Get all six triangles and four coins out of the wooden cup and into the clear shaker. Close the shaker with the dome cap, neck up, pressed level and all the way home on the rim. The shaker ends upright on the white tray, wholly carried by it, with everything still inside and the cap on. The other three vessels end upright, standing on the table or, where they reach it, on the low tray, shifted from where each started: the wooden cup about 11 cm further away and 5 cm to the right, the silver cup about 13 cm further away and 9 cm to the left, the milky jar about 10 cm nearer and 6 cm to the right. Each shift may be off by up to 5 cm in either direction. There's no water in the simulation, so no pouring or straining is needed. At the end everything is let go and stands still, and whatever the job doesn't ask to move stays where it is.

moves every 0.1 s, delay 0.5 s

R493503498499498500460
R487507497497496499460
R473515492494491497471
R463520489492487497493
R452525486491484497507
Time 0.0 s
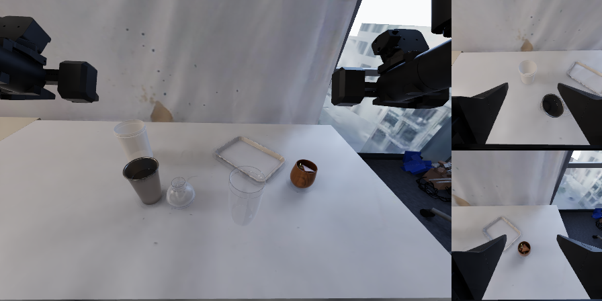C539 R570540344500563578600501500087 L421540339499566575600502500086

R449527485490483496500
R446529484489482495500
R446528484489482495500
R450527485490483496500
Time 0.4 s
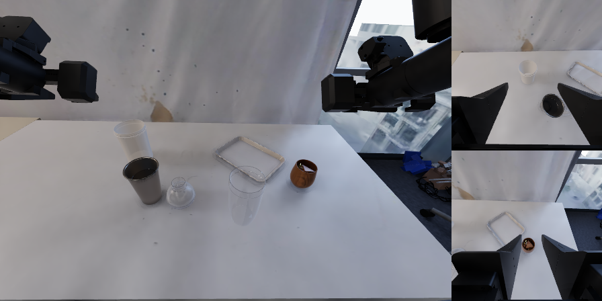C539 R562544342494567574600499508039 L421540339499566575600502500086

R453524486491484497500
R463519489493487497500
R469516491494489498500
R480510495496493498500
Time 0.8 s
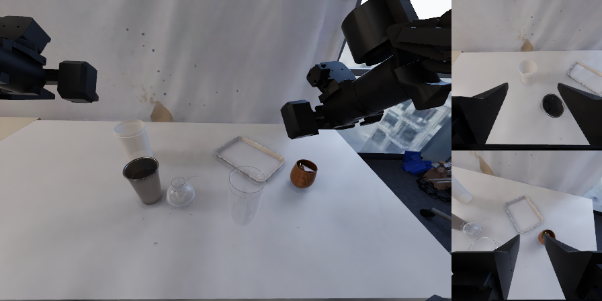C539 R544553336483576563596497529040 L421540339499566575600502500086

R486507496497495499500
R494502499
R498501500
hold
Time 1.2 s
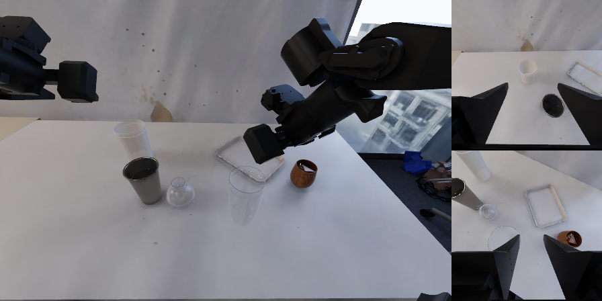C539 R525563330475584547587497550040 L421540339499566575600502500086

hold
hold
R500510500
R500520500
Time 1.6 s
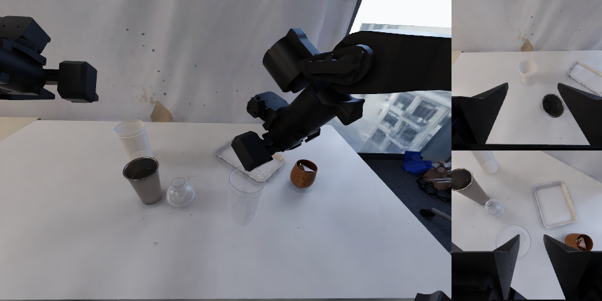C539 R519567328473587542583499556040 L421540339499566575600502500086

R501533499
R501537499
R501531500
R501521500
R500510500500501500460
R500504500500501500460
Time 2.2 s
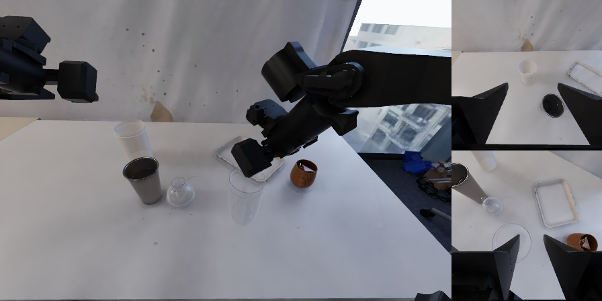C539 R520572328473587541583499556040 L421540339499566575600502500086

R500500501500500500475
R500500500500500500495
R500499501501500500495
R500500500501500500495
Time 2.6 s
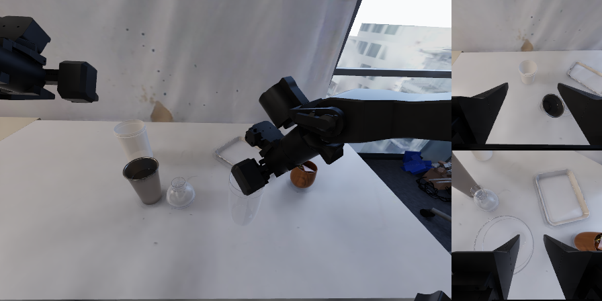C539 R520583328473587542583499556033 L421540339499566575600502500086

hold
hold
hold
hold
R500491500
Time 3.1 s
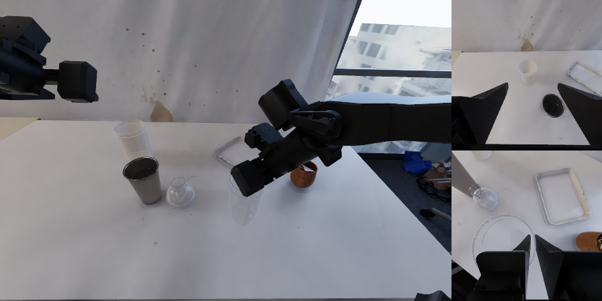C539 R520583328473587542583499556005 L421540339499566575600502500086

R501483500
R506478521500504500495
R511480539500507500495
R517487556500510500495
R518494562500510500495
R519497565500511500495
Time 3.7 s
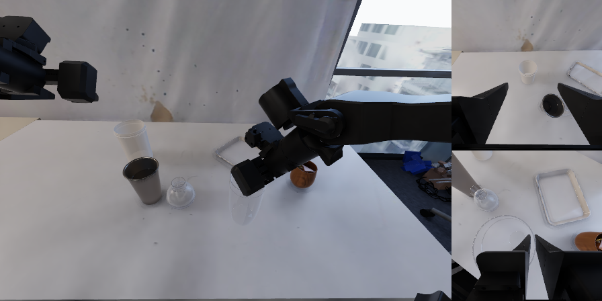C539 R520582328473587542583499556005 L421540339499566575600502500086

R519496565501511500495
R518496564501510500495
R518496564501510500495
R516501554500509500495
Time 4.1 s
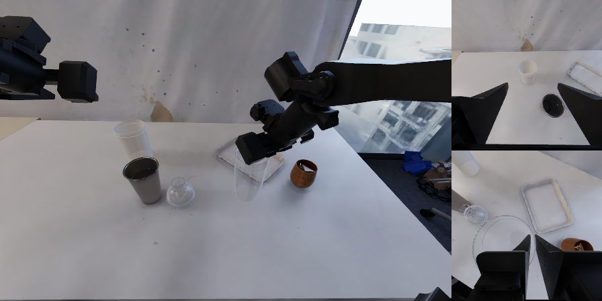C539 R525576344478587544588498547005 L421540339499566575600502500086

R514502546500508501495
R507511525500505501495
R503517510
R500516501
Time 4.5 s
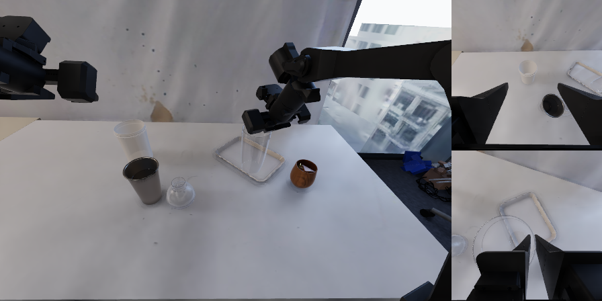C539 R531575367484587547593498536005 L421540339499566576600502500086

R500510501
R500504500
hold
hold
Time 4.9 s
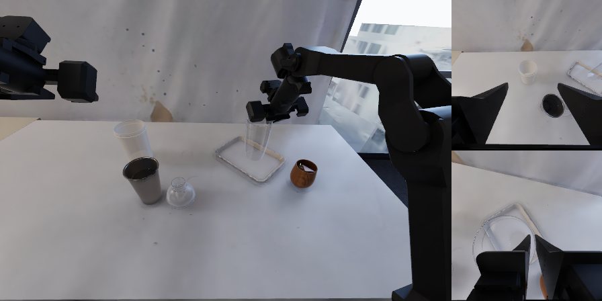C539 R536579385489587548597499525005 L421540339499566576600502500086

hold
hold
hold
hold
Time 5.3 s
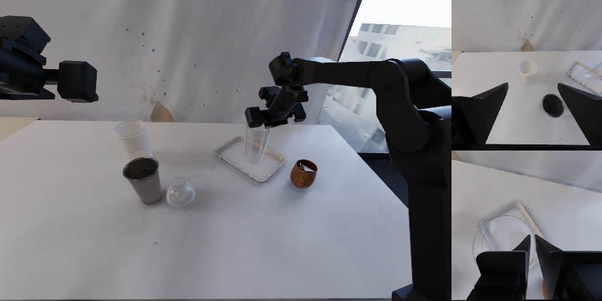C539 R536583385489587548597499525005 L421540339499566576600502500086

hold
R500500500500500500527
R500499501500500500527
R500500500500500500522
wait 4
R500490501
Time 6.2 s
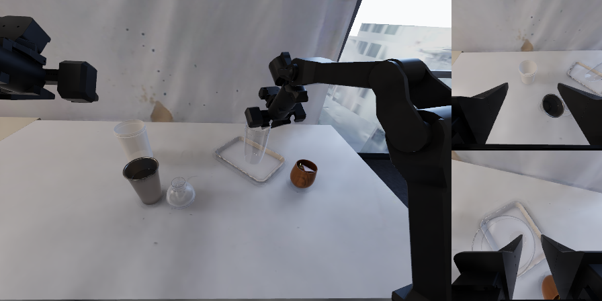C539 R536583385489587548597499525031 L421540339499566576600502500086

R500483500
R504466496504500500500
R505454492506501501500
R516464476512503502540
R516485477510503502540
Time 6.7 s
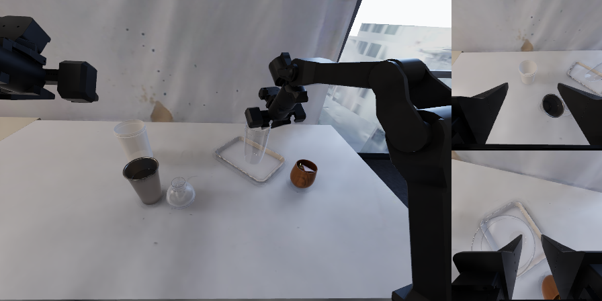C539 R536583385489587548597499525032 L421540339499566576600502500086

R523499467512504502540
R530503456517505503518
R536510447521506504500
R533525454519506504500
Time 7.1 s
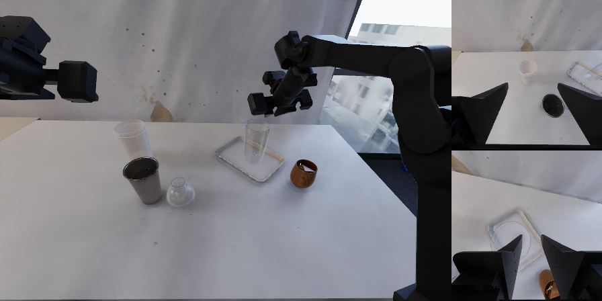C539 R538568383488583554597498524039 L421540339499566576600502500086

R529538457517505503500
R523546464514504503500
R520547469512504502500
R516540477510503502500
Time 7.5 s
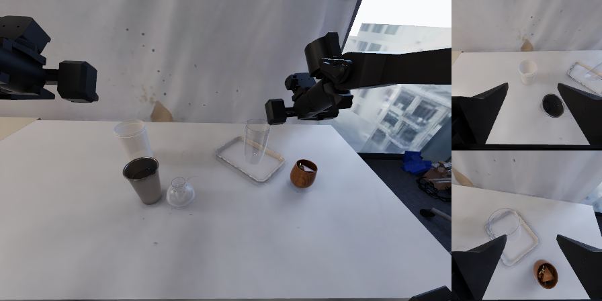C539 R548567368489570571598498518087 L421540339499566576600502500086

R513533481508502502500
R508522487505501501500
R505514491503501500500
R502507496
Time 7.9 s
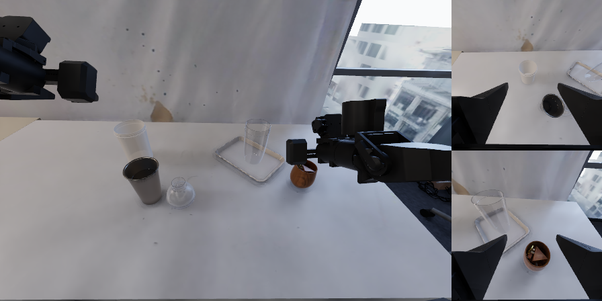C539 R559579353492553584599499510085 L421540339499566575600502500086

R501504498
hold
hold
hold
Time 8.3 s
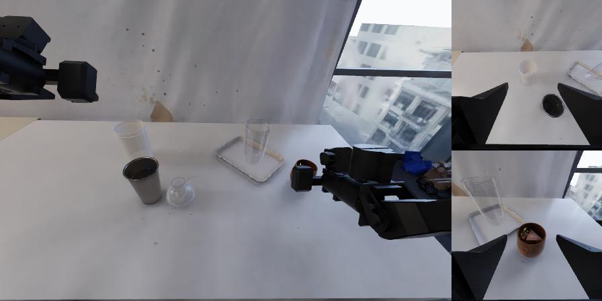C539 R564592345494543590600500507085 L421540339499566575600502500086

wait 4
R501506504502500500500
R501511507
R500519513505500501500
R500525518506500501500
R500524519506500501500
R500521519506500500500
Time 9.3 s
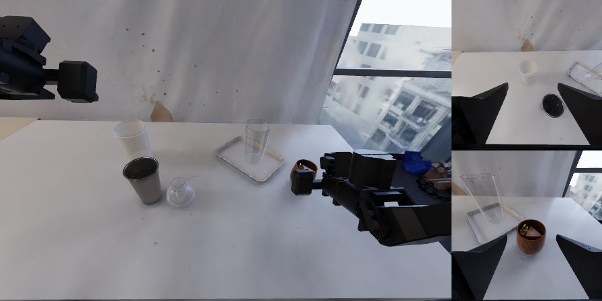C539 R565594344494542591600500507085 L421540339499566575600502500086

R499517513504500500500
R499511509
R500506504501500500477
R500502502500500500477
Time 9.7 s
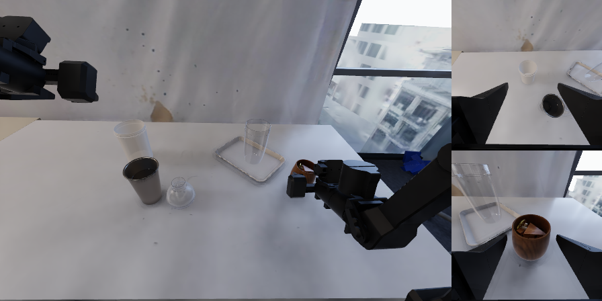C539 R565602350494536593600501506085 L421540339499566575600502500086

R500499501500500500489
R500499501501500500491
R500499501501500500491
R500500500500500500491
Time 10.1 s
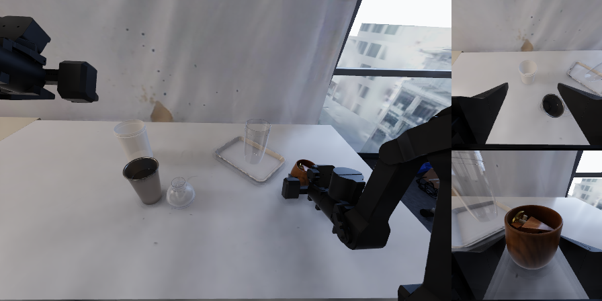C539 R564609354493532595600501507080 L421540339499566575600502500086

hold
hold
hold
hold
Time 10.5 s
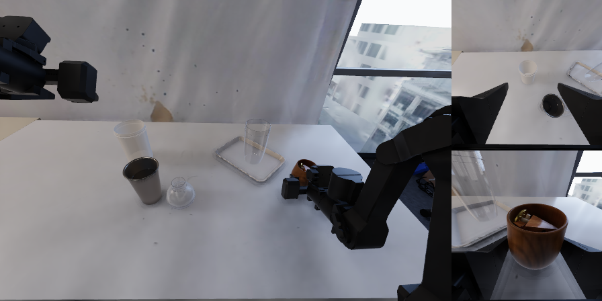C539 R564609354493532595600501507072 L421540339499566575600502500086

R500490501
R500481501
R498462505500500499490
R496447509499499498490
R493438518499497494490
R490437524499495491490
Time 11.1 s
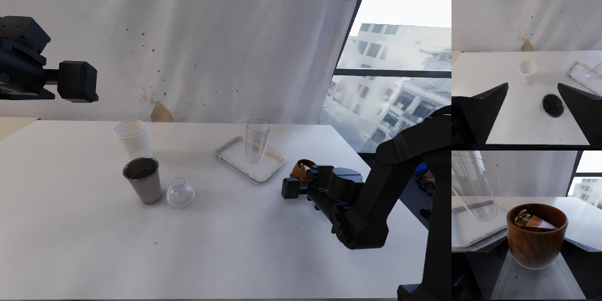C539 R564609354493532595600501507072 L421540339499566575600502500086

R485447536502490482490
R480458544505485475490
R479475546506483471490
R480484545507483471490
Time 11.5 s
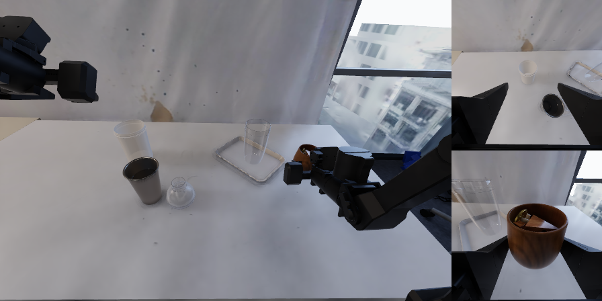C539 R563593358492533594600499509072 L421540339499566575600502500086

R482492541506484472490
R483492538506485474490
R488494527504489481490
R492497518503492487490
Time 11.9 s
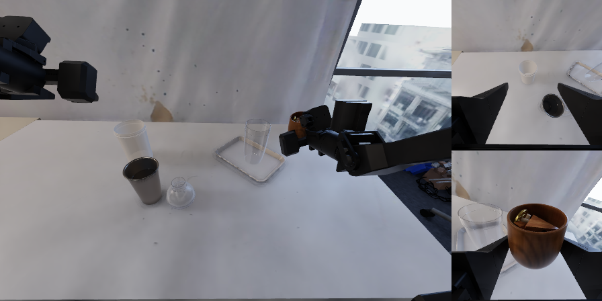C539 R556574373486532594593472523072 L421540339499566575600502500086

R496498509501496495490
R499499503
hold
hold
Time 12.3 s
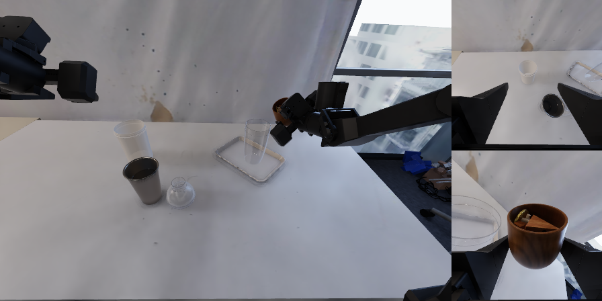C539 R550571388477531592572441538072 L421540339499566575600502500086

hold
hold
R498500501503499493490
R496500501506496486490
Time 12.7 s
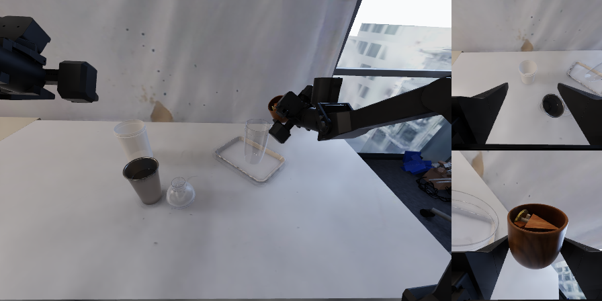C539 R547570392473532591562433541072 L421540339499566575600502500086

R492502501510493477490
R491500502513492472490
R491498501515493469490
R489496500515493469490
R489493499515494470490
R489492498516495471490
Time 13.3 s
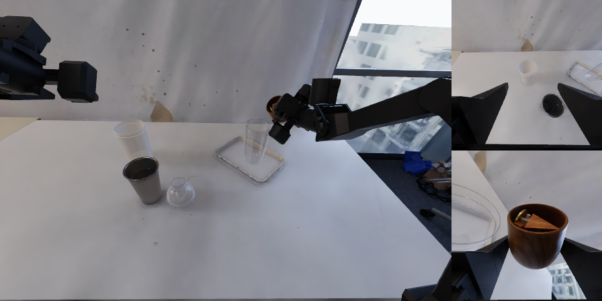C539 R546570392474531591555427540072 L421540339499566575600502500086

R491493497515496474490
R493495497513497477490
R493495497512498479490
R493498497512499480490
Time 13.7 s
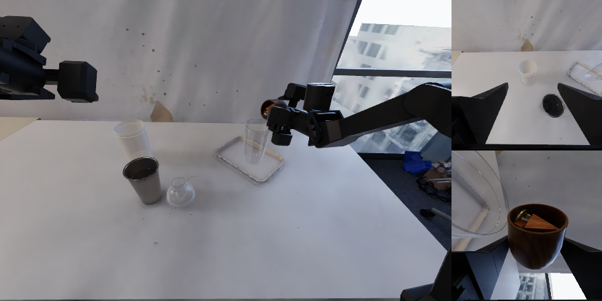C539 R542569393473522594511404526072 L421540339499566575600502500086

R493496496514499480490
R493497495514500480490
R492498495513501479490
R492499495513501479490
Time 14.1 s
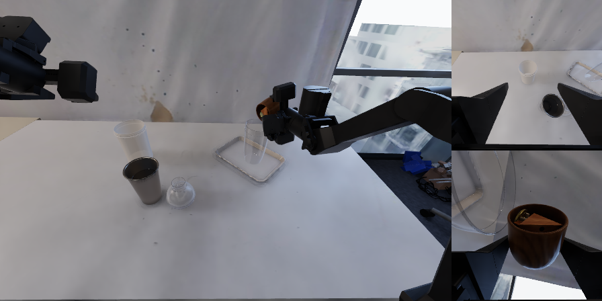C539 R538566391472512595476403505072 L421540339499566575600502500086

R492500494512501479490
R492501494511502479490
R493501495511503478490
R492504495510503478490
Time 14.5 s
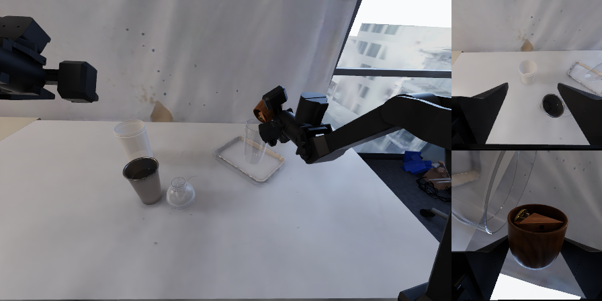C539 R535565390472501596450414487072 L421540339499566575600502500086

R492506495509503478490
R491506495510503478490
R493506496508503482490
R495506497506503487490
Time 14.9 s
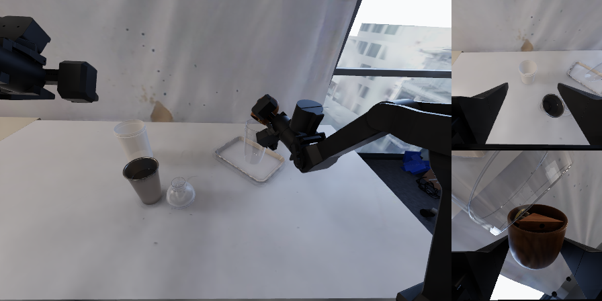C539 R532565388472494596430433475072 L421540339499566575600502500086

R497502498502501494490
hold
hold
hold
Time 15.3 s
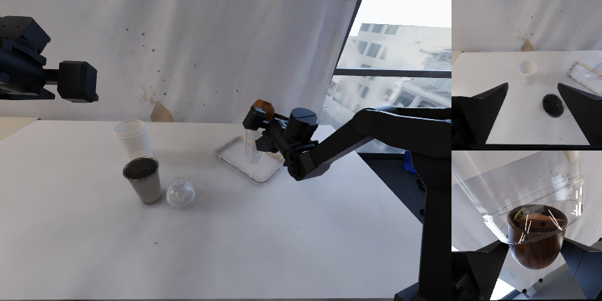C539 R529567386472488595412465469072 L421540339499566575600502500086

hold
hold
R503495501496500506490
R504490501492499511490
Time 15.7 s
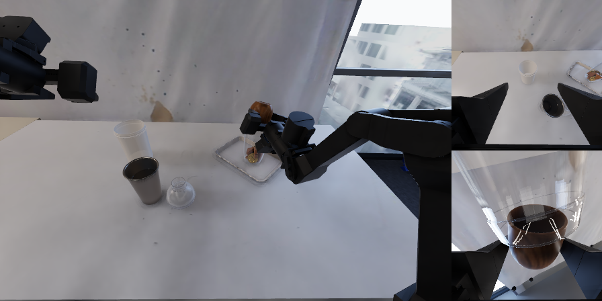C539 R528567385472487595408474470072 L421540339499566575600502500086

R512483504486499524490
R517479505481499535490
R526483508478503544490
R531491509478507547490
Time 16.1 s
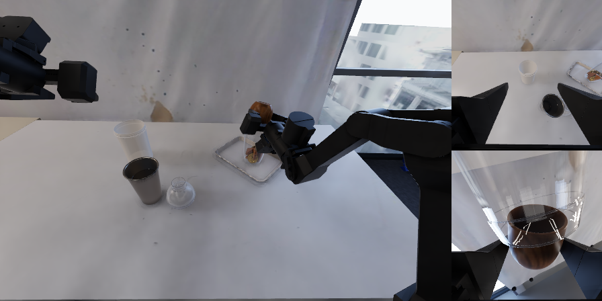C539 R528567385472488595409472470072 L421540339499566575600502500086

R535498510479509548490
R537501510479510548490
R535505507482511548490
R532511504484512549490
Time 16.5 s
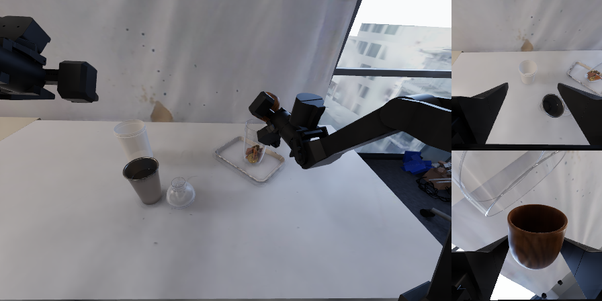C539 R533561387476498597426435480072 L421540339499566575600502500086

R528520499488514550490
R525527495491515550490
R524532492493516550490
R524534491493517550490
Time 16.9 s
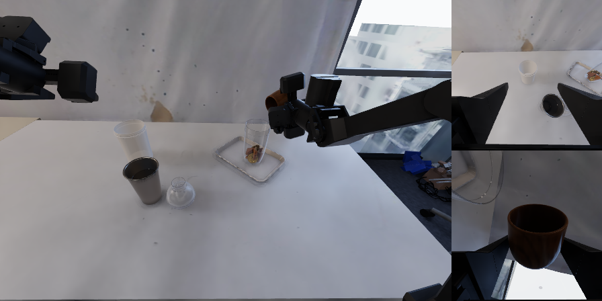C539 R547560391486516598483402513072 L421540339499566575600502500086

R525535491493517551490
R523535491493517550490
R524546491495516542490
R522556491497513535490
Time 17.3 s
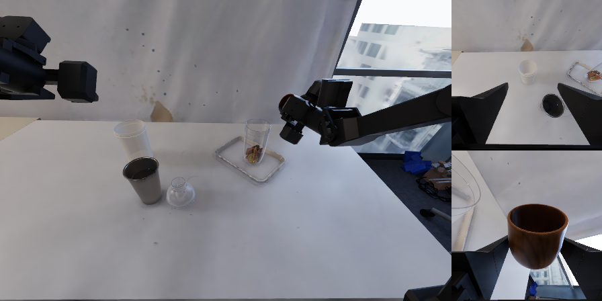C539 R557566390492524597544414525072 L421540339499566575600502500086

R517555493500509521490
R513548495502506511490
R505536498502502504490
R502528499
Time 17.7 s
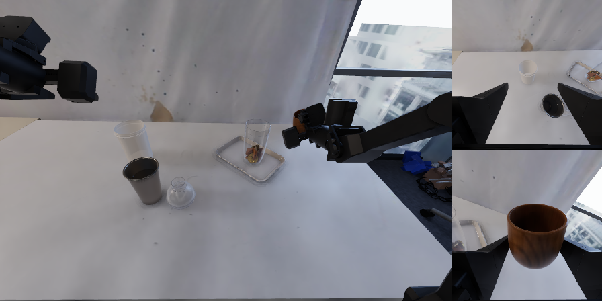C539 R569582386500532595596474509072 L421540339499566575600502500086

R500517500
R500512500
R500504501
hold
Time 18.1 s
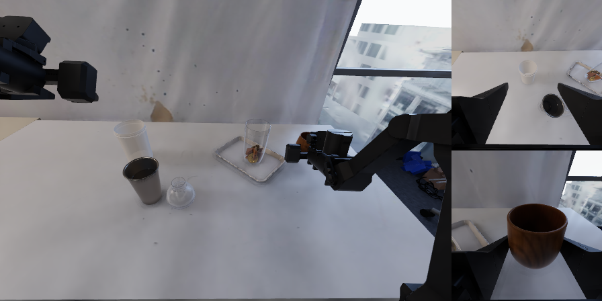C539 R574601383502532595600500498072 L421540339499566575600502500086

hold
hold
hold
R500501500500500500515 L497505507499499500460
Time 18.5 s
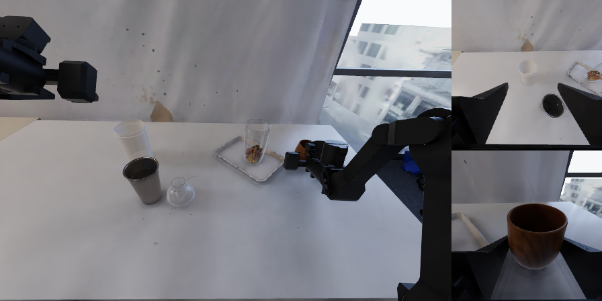C539 R575609382503532595600501497072 L421540339499566575600502500086

R500500500500500500515 L495510514498499500460
R499494498496500500511 L489521529497498500471
R500485497493500500500 L486528541496497500493
R500473495485500500500 L482534550494496501507
R499463495478500501500 L482536554494496501500
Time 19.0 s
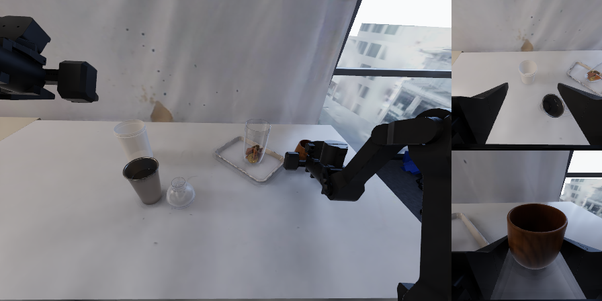C539 R575609383503532595600501497073 L421540339499566575600502500078

R499462499477500501500 L482536553494496500500
R500469501477500501500 L482535550495496500500
R500477503484500500500 L484528542496496500500
R500485502489500500500 L488523535496497501500
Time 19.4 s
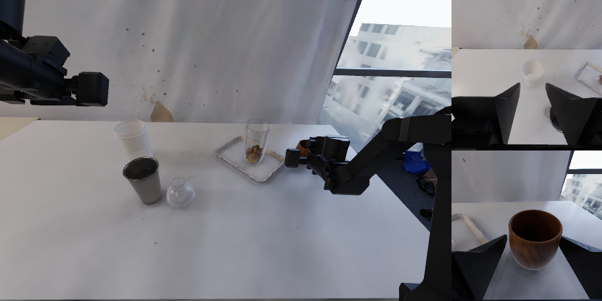C539 R575605382503538592600501497086 L416550351496570572600502504042

R500495501494500501500 L493516523497498500500
L495511515
R501502499 L498505507
L499502502
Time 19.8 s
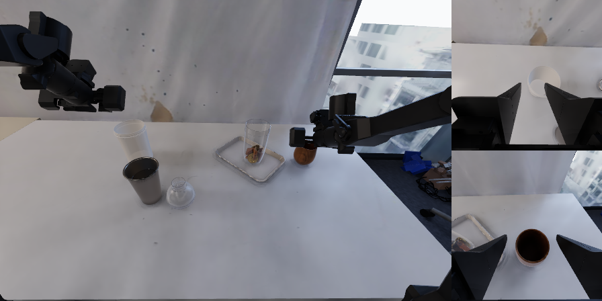C539 R575591382502564576600500497086 L409564371492575565600503509040

hold
hold
hold
hold
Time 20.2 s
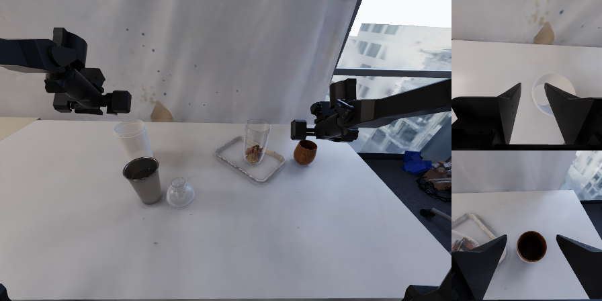C539 R575588382502570572600500497086 L406570380489577562599504512040

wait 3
L502509501
L503518502
L502532501
L502538501
L501532501
L500523500
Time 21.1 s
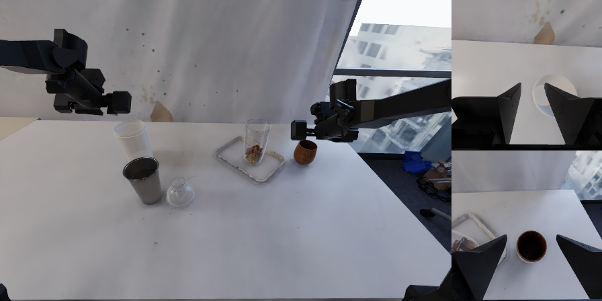C539 R575589382502570571600500496086 L406571380489577562599504512040

L500510500500500500460
L499504500500501500460
L500501500500500500475
L500501500500500501492
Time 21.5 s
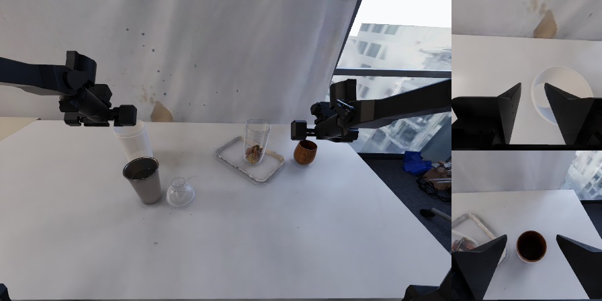C539 R575589382502570571600500496086 L407583380490577563599504511040

L500501500499500501492
L500500501500500500492
hold
hold
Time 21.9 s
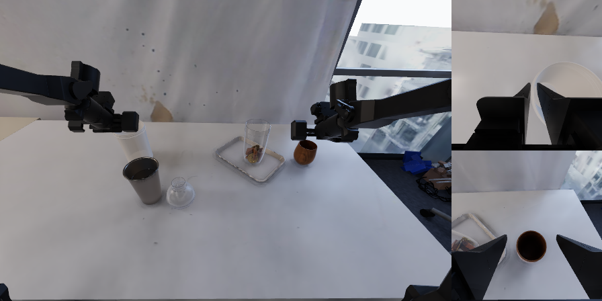C539 R575589382502570571600500496086 L407587380490577563599504511009

hold
hold
hold
hold
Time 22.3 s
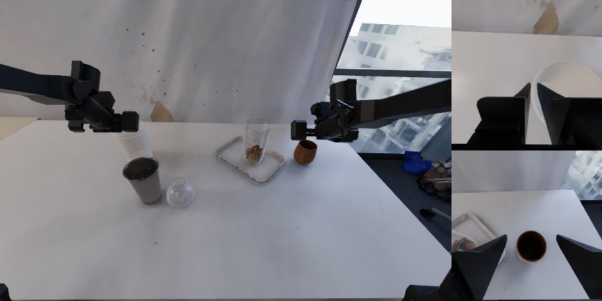C539 R575589382502570571600500496086 L407587380490577563599504511009

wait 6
L500493499
L500485500
L514480491500504500492
L529477482501507500492
L542487474500509500492
L548494471500511500492
L541503473500510500492
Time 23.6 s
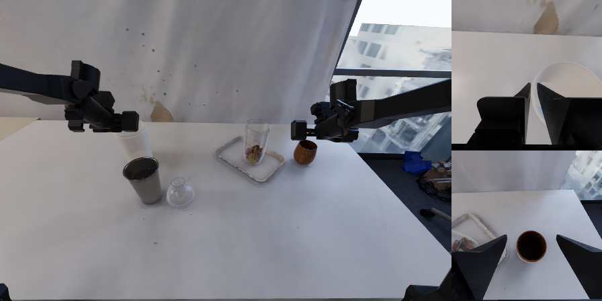C539 R575589382502570571600500496086 L407586380490578562599504511008

L533506479501508500492
L517511490501504500492
L505515497
L499512500
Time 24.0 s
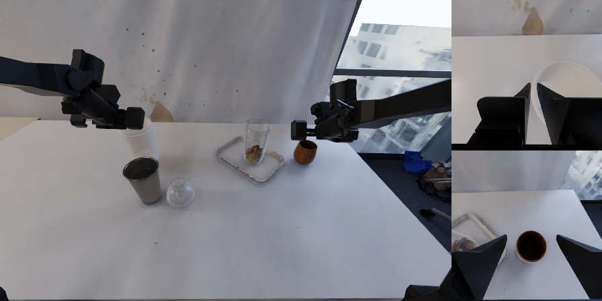C539 R575589382502570571600500496086 L419580372496578562600504501008

L499508501
L500502501
hold
hold
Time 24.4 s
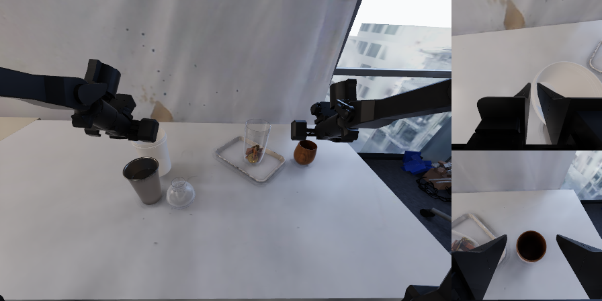C539 R575589382502570571600500496086 L431583365502578563600504492008

hold
hold
hold
hold
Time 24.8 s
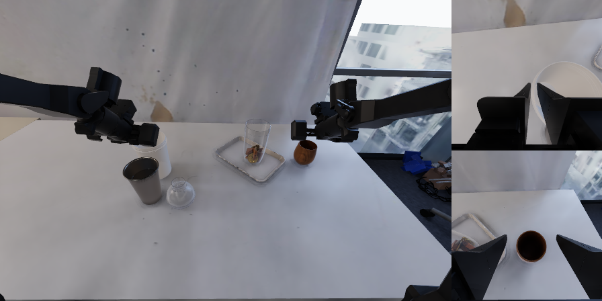C539 R575589382502570571600500496086 L430586365502578563600504492008

hold
L500500500500500500524
L500500500500499500524
L500500500500500500521
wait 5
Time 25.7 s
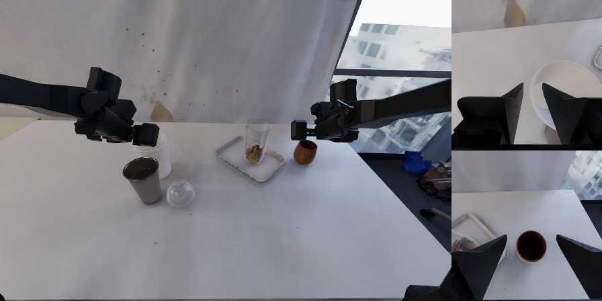C539 R575589382502570571600500496086 L430586365502578563600504492032

L500490500
L499481500
L502465491497501499510
L503458480493502498510
L507480460486504495505
L509510445480505493500
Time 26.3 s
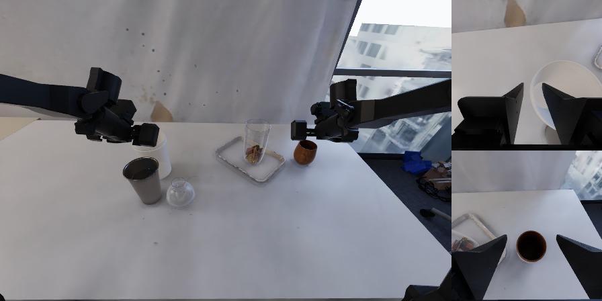C539 R575589382502570571600500496086 L430586365502578563600504493031

L509522446480505493500
L507517455483504494500
L505510470489503496500
L503507480493502498500
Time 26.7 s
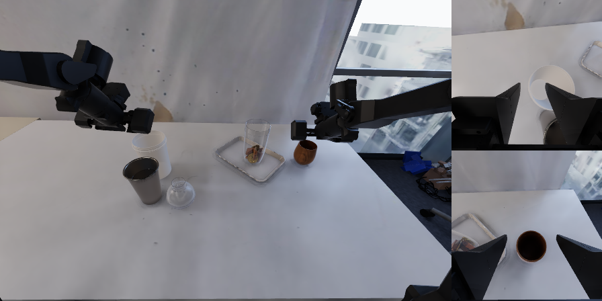C539 R575589382502570571600500496086 L431573360505582557600501490043

L502503492497501499500
L501501497
hold
hold
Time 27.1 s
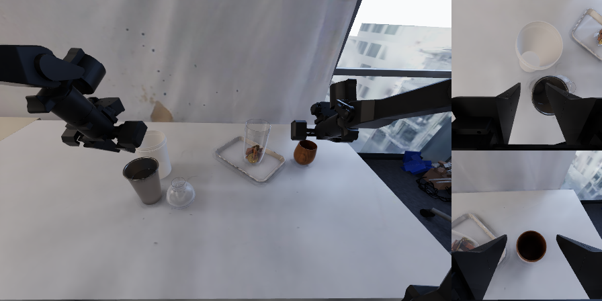C539 R575589382502570571600500496086 L434578342514592537599490486042

hold
hold
L500508501
L502516502
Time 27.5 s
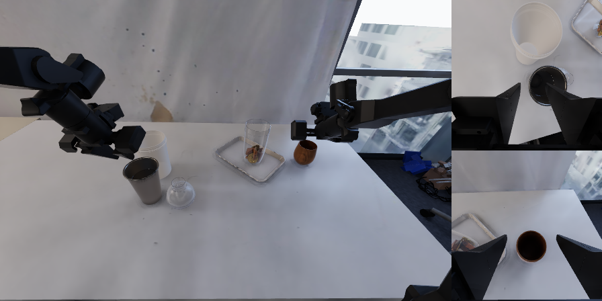C539 R575589382502570571600500496086 L435580337517594531598487485042

L501526502
L501531501
L501526500
L500518500
L500508500500500500460
L500504500500500500460
L499500500500500500474
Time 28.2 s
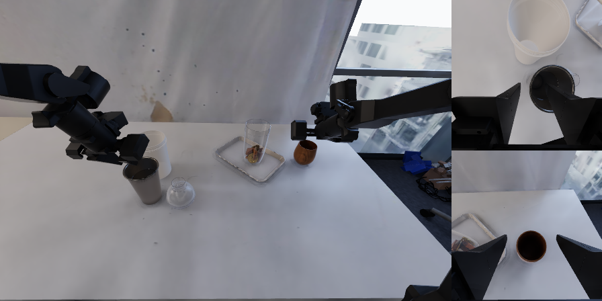C539 R575589382502570571600500496086 L435587337517594531598487485042

L500500500500500500495
hold
hold
hold
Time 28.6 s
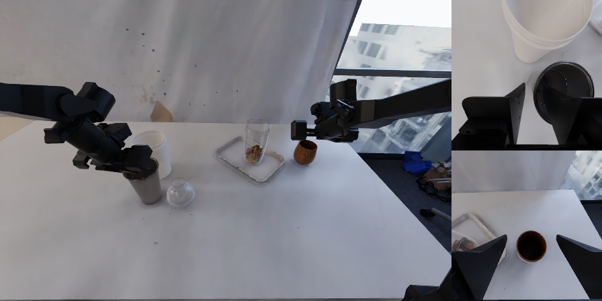C539 R575589382502570571600500496086 L435593337517594531598487485026

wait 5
L500493500
L500485500
L487475502500498500496
L474468504501496500496
L454478508501492500496
L444490511501490500496
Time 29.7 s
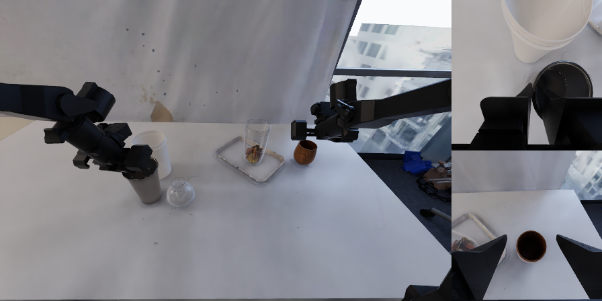C539 R575589382502570571600500496086 L435593337517594531598487485005

L445497525501488499496
L453496539501488500496
L469496551501489500496
L480497556501489500496
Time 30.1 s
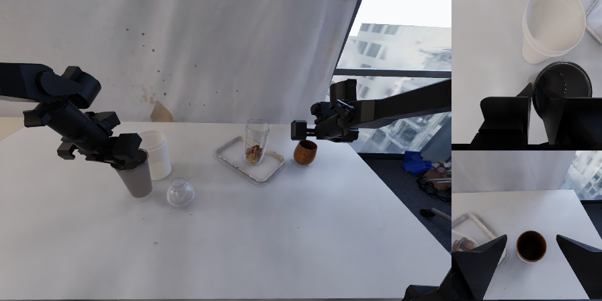C539 R575589382502570571600500496086 L428585338515594531599487490005

L489506545501492500496
L493515532501494500496
L496520515
L498517505
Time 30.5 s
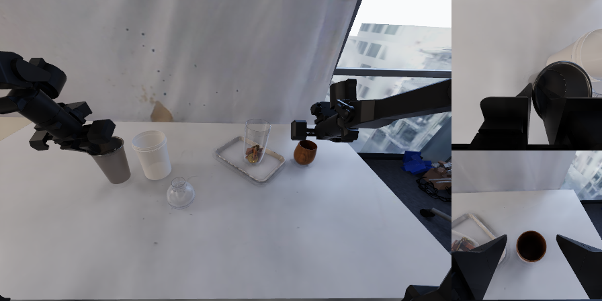C539 R575589382502570571600500496086 L409584347511594533599487504005

L500511500
L500507501
L500502502
hold
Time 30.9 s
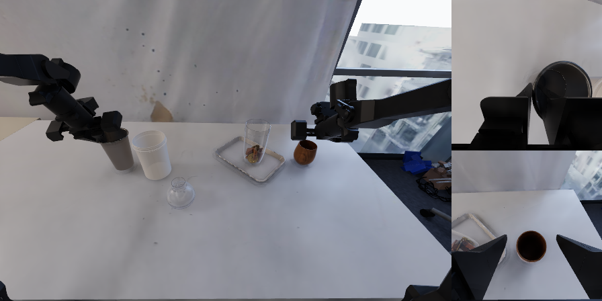C539 R575589382502570571600500496086 L403589365507594533598487516005

hold
hold
hold
hold
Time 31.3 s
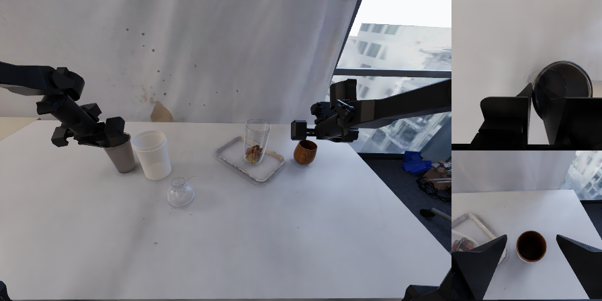C539 R575589382502570571600500496086 L403593365506594534598487517005

R492500497500498499472 L501500500500501500528
R485501493500496499472 L500500500500500500528
R467501486499492500486 L500493500500500500522
R454500480499489500507 L501483500
R443500476499487500500 L503466501502502500500
R440501473498485499500 L507454501503503500500
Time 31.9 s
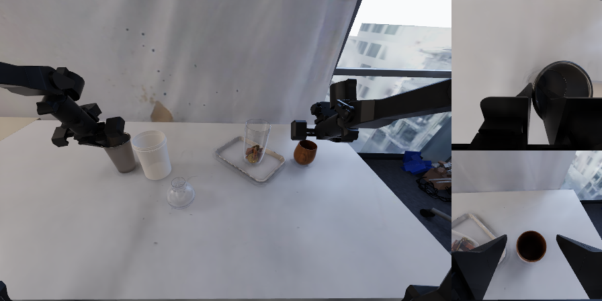C539 R575589382502570571600500497079 L403593366506594535598487517007

R440500473499485499500 L531461504512509499500
R439501473498485499500 L553476506519515499500
R439501472498485499500 L565486508523519499500
R438501472498485499500 L564488507524520499500
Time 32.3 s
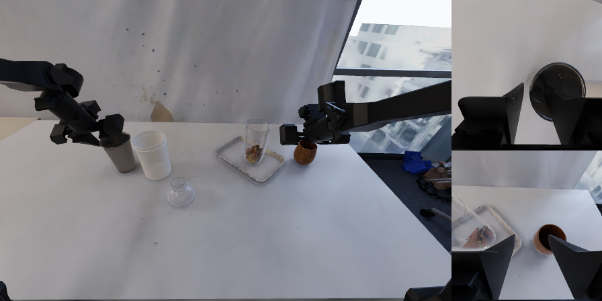C539 R564589377496571571600500506056 L403591366507594534598487516031

R439501473499485499500 L564488507525520499500
R439500473499485499500 L564488508525519500500
R439500473498485499500 L562489507523518500500
R439501473498485499500 L557490505521517499500
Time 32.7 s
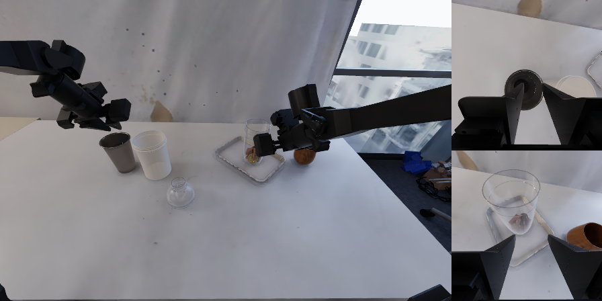C539 R536589365480572566595499530056 L418577368514586550599484499031

R439500473498485500500 L547491504517514499500
R439501473498485500500 L539493503514512500500
R442500474499486500500 L526496503510508500500
R445501475499486499500 L517498502507506500500
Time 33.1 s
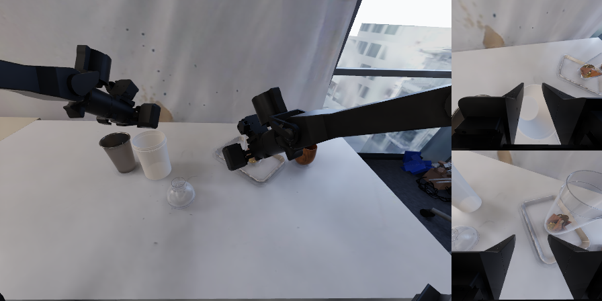C539 R512589354467574559587499550056 L443573371531565569594489468031

R454500479499488499500 L507498501503502500500
R463500483499491499500
R475500489499494500500
R483500493499496500500
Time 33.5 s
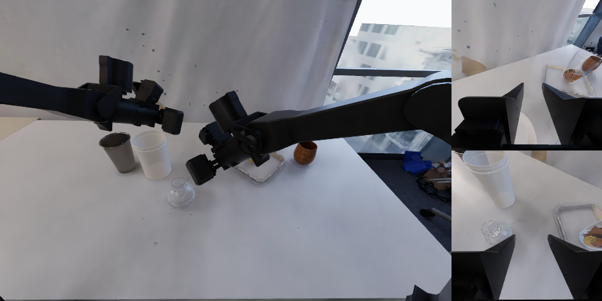C539 R487589343457576549575499567056 L461570373545548575586498450031

R492500497
R497500499
hold
hold
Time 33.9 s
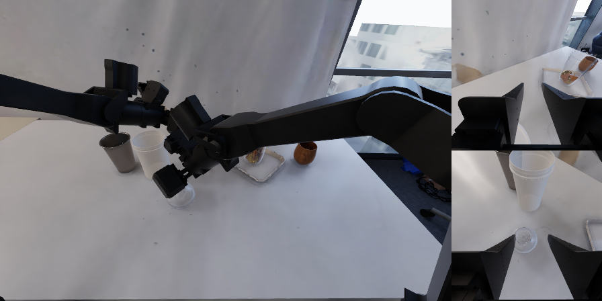C539 R470590335451577541564500577056 L464570374548545575584500446031

hold
hold
hold
R499508501 L496497504
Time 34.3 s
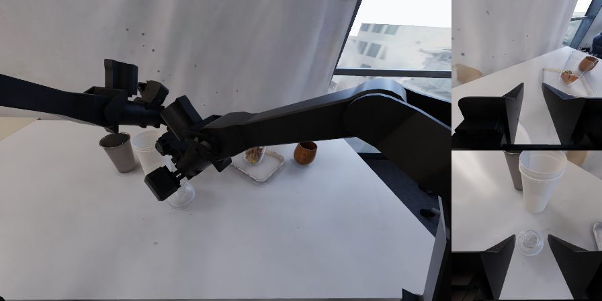C539 R467590334450577539562500578056 L464569374548545575585500447031

R497515502 L493491508
R497525504 L490486514500499500500
R497530504 L488484517
R497525502 L490486514
R498517502 L493491509
R499507501500500500470 L498498504
R500503500500500500470
R500499500501500500482
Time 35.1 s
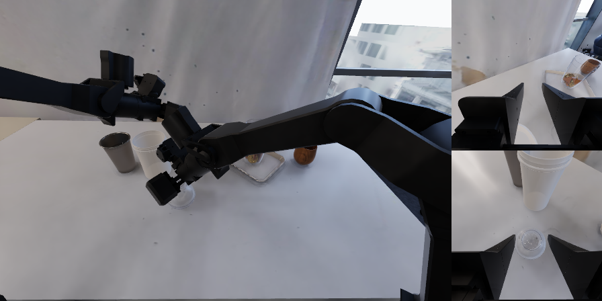C539 R466597334450577539562501578056 L461565378547545576585500448031

R502502500500501499491
R502504500499501499491
R501503500499500500491
R501502500
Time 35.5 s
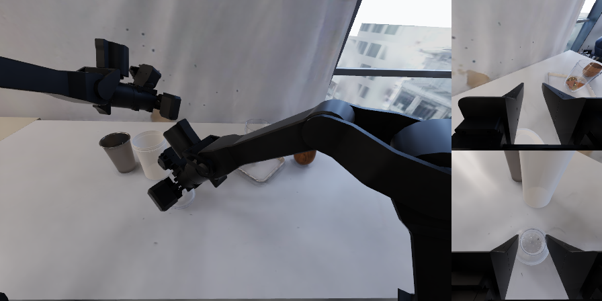C539 R465602335449577539562501579040 L458562381547545576585500448031

R501502500
hold
hold
hold
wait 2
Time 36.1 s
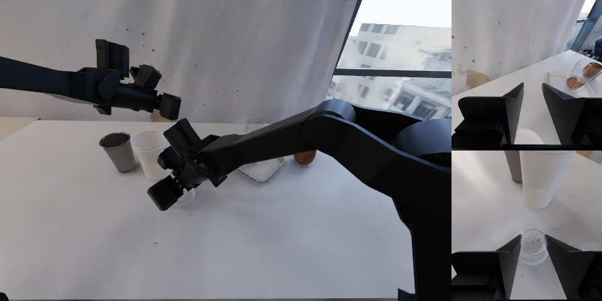C539 R465602335449576539562501579035 L459562381547545576585499448031

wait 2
R501491500
R502483501
R508463507500502500490
R514446514502504501490
R528442524502508501490
R538448530501510501490
R545452534501511501490
R545452534501511501490
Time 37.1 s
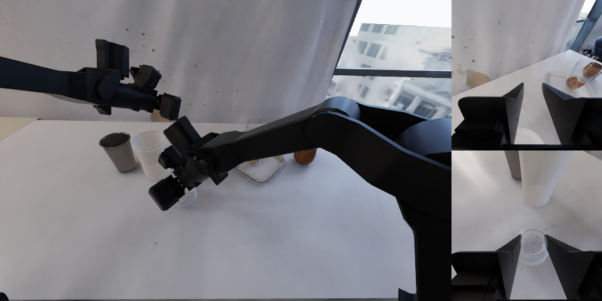C539 R467600335451578538562501578035 L458562381547545576585499448031

R545454534501511501490
R545453535501512501490
R547460536501512501490
R551466538502513501490
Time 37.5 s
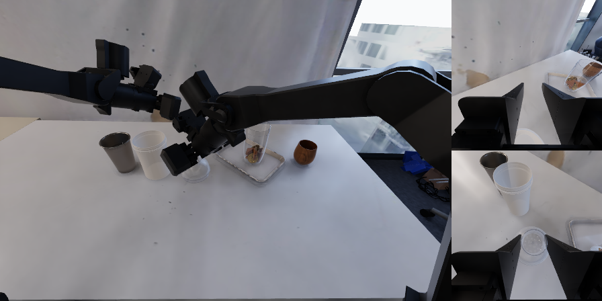C539 R479580345456578544571500571035 L458562381547545576585499448031

R552481538502514501490
R552492539501515500490
R543498532501513500490
R535500527501510501490
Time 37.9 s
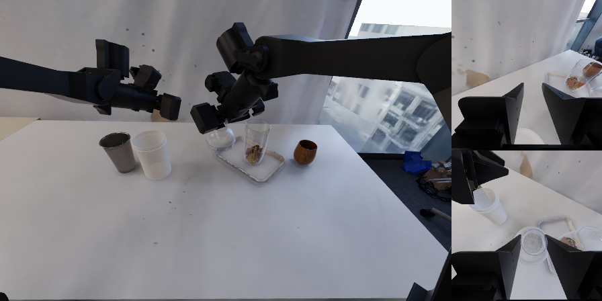C539 R494565358462578550580500560035 L458562381547545576585499448031

R523498518502507501490
R515496512502505501490
R506496506
R502496502
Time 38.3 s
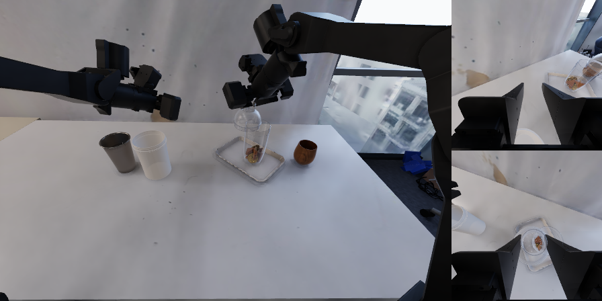C539 R517558375474578557591500541035 L458562381547545576585499448031

R500494501
R499494500
R499494501
R500495501
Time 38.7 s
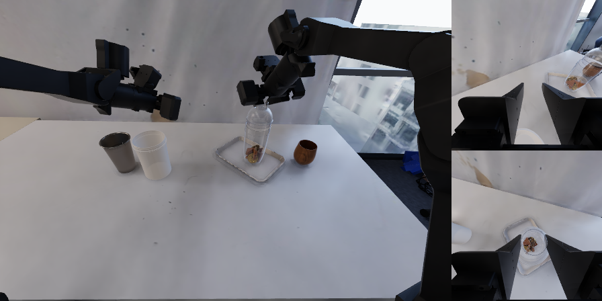C539 R526560381479578559594500533035 L458562381547545576585499448031

R499496500
R499497500
hold
hold
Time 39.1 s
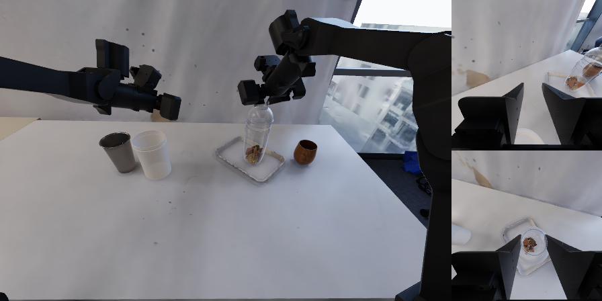C539 R527560382479578559595500532035 L459562381547545576585499448031

hold
hold
hold
hold
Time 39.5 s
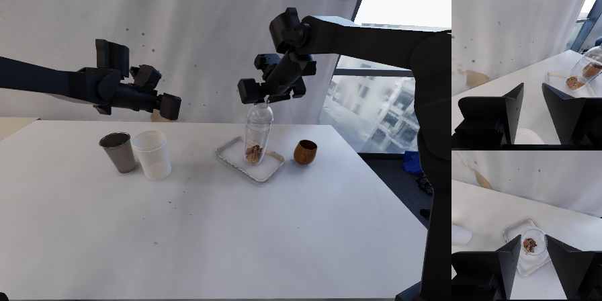C539 R526559382479577560595500532035 L459562381547545576585499448031

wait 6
R499502500
R500504501
R499507501
R498506501
R499508500
R500508500
R500509500
R501509500
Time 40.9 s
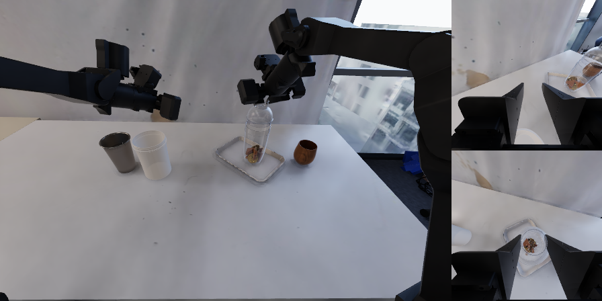C539 R526559382479577560595501532035 L459562381547545576585499448031

R500509500
R500510499
R500507500
R500506500
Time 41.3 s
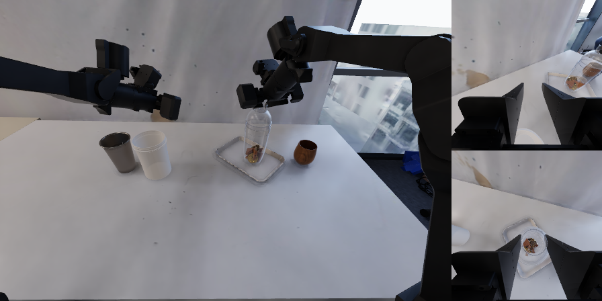C539 R526563382479577560595501532035 L459562381547545576585499448031

R500506500
R500504499
R500504499
R499504499
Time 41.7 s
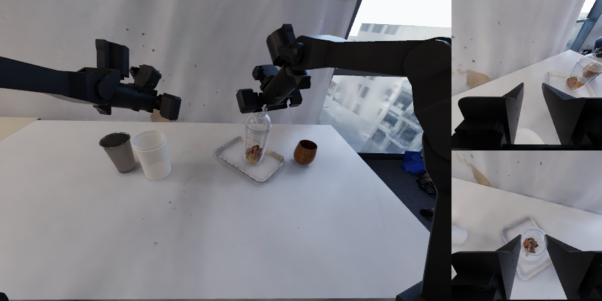C539 R526565382479577560595501532035 L459562381547545576585499448031

R501504500
R501504499
R500502499
R500503500
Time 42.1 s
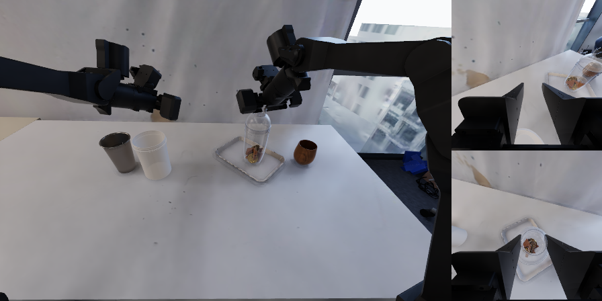C539 R526566382479576561595501532035 L459562381547545576585499448031

R500502500
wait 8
R500500500500500500527
R500501500500500499527
R500501500500500500519
hold
hold
hold
hold
R502490497
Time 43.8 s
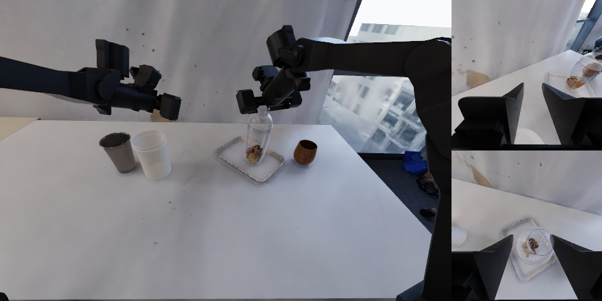C539 R526566382479576561595500532063 L459562381547545576585499448031

R502481493
R512471479
R520463467
R524468462
R523478464
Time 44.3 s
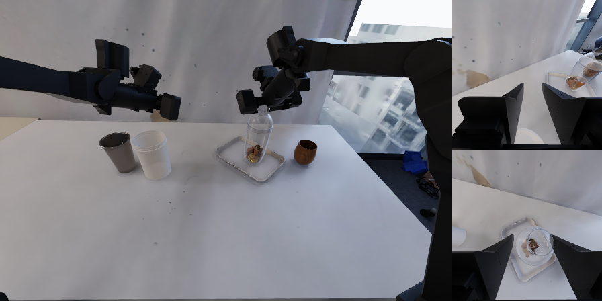C539 R526566382479576561595500532062 L459562381547545576585499448031

R517485474
R511488483
R506492493
R501494498
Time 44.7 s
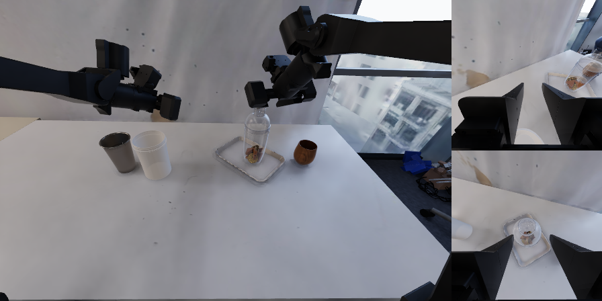C539 R531558375480578560595501531062 L459562381547545576585499448031

R500495500
R500495500
R500495500
R500494501
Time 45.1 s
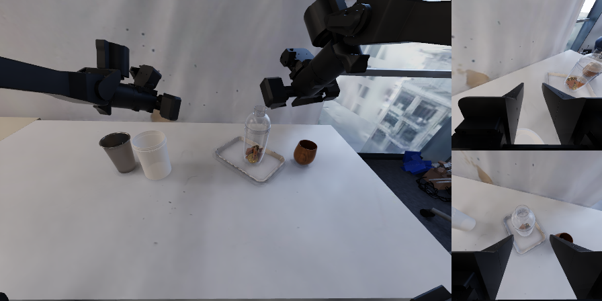C539 R538552363479578560595501532062 L459562381547545576585499448031

R500495500
R500496500
hold
hold
hold
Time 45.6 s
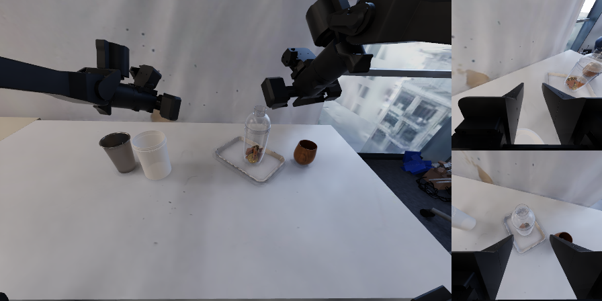C539 R538552363479577560595501532062 L459562381547545576585499448031

hold
hold
hold
hold
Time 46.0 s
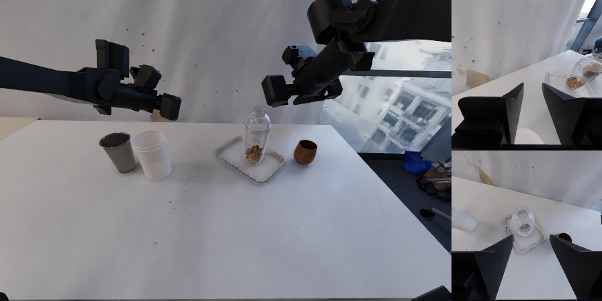C539 R538551363479577561595501532062 L459562381547545576585499448031

hold
hold
hold
hold
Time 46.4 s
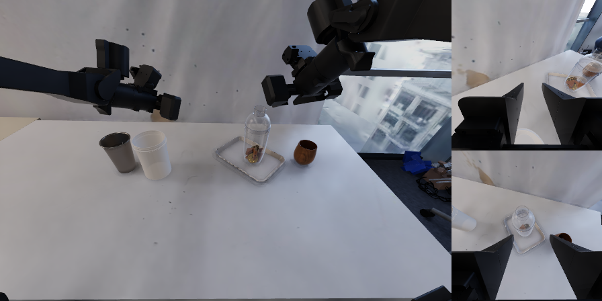C539 R538551363479577561595501532062 L459562381547545576585499448031

hold
hold
hold
hold
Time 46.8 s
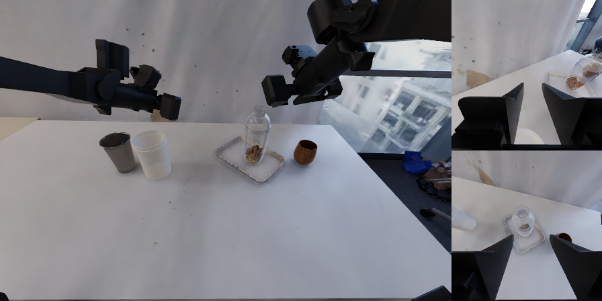C539 R538551363479577561595501532062 L459562381547545576585499448031

hold
hold
hold
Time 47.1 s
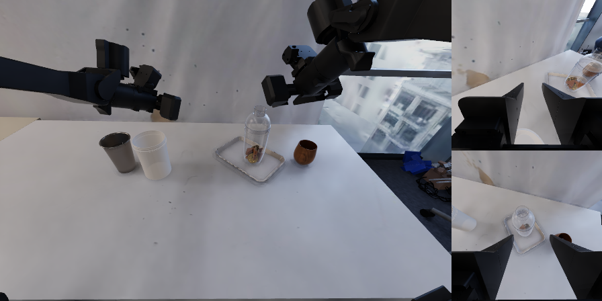C539 R538551363479577561595501532062 L459562381547545576585499448031

hold
hold
hold
hold
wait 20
done
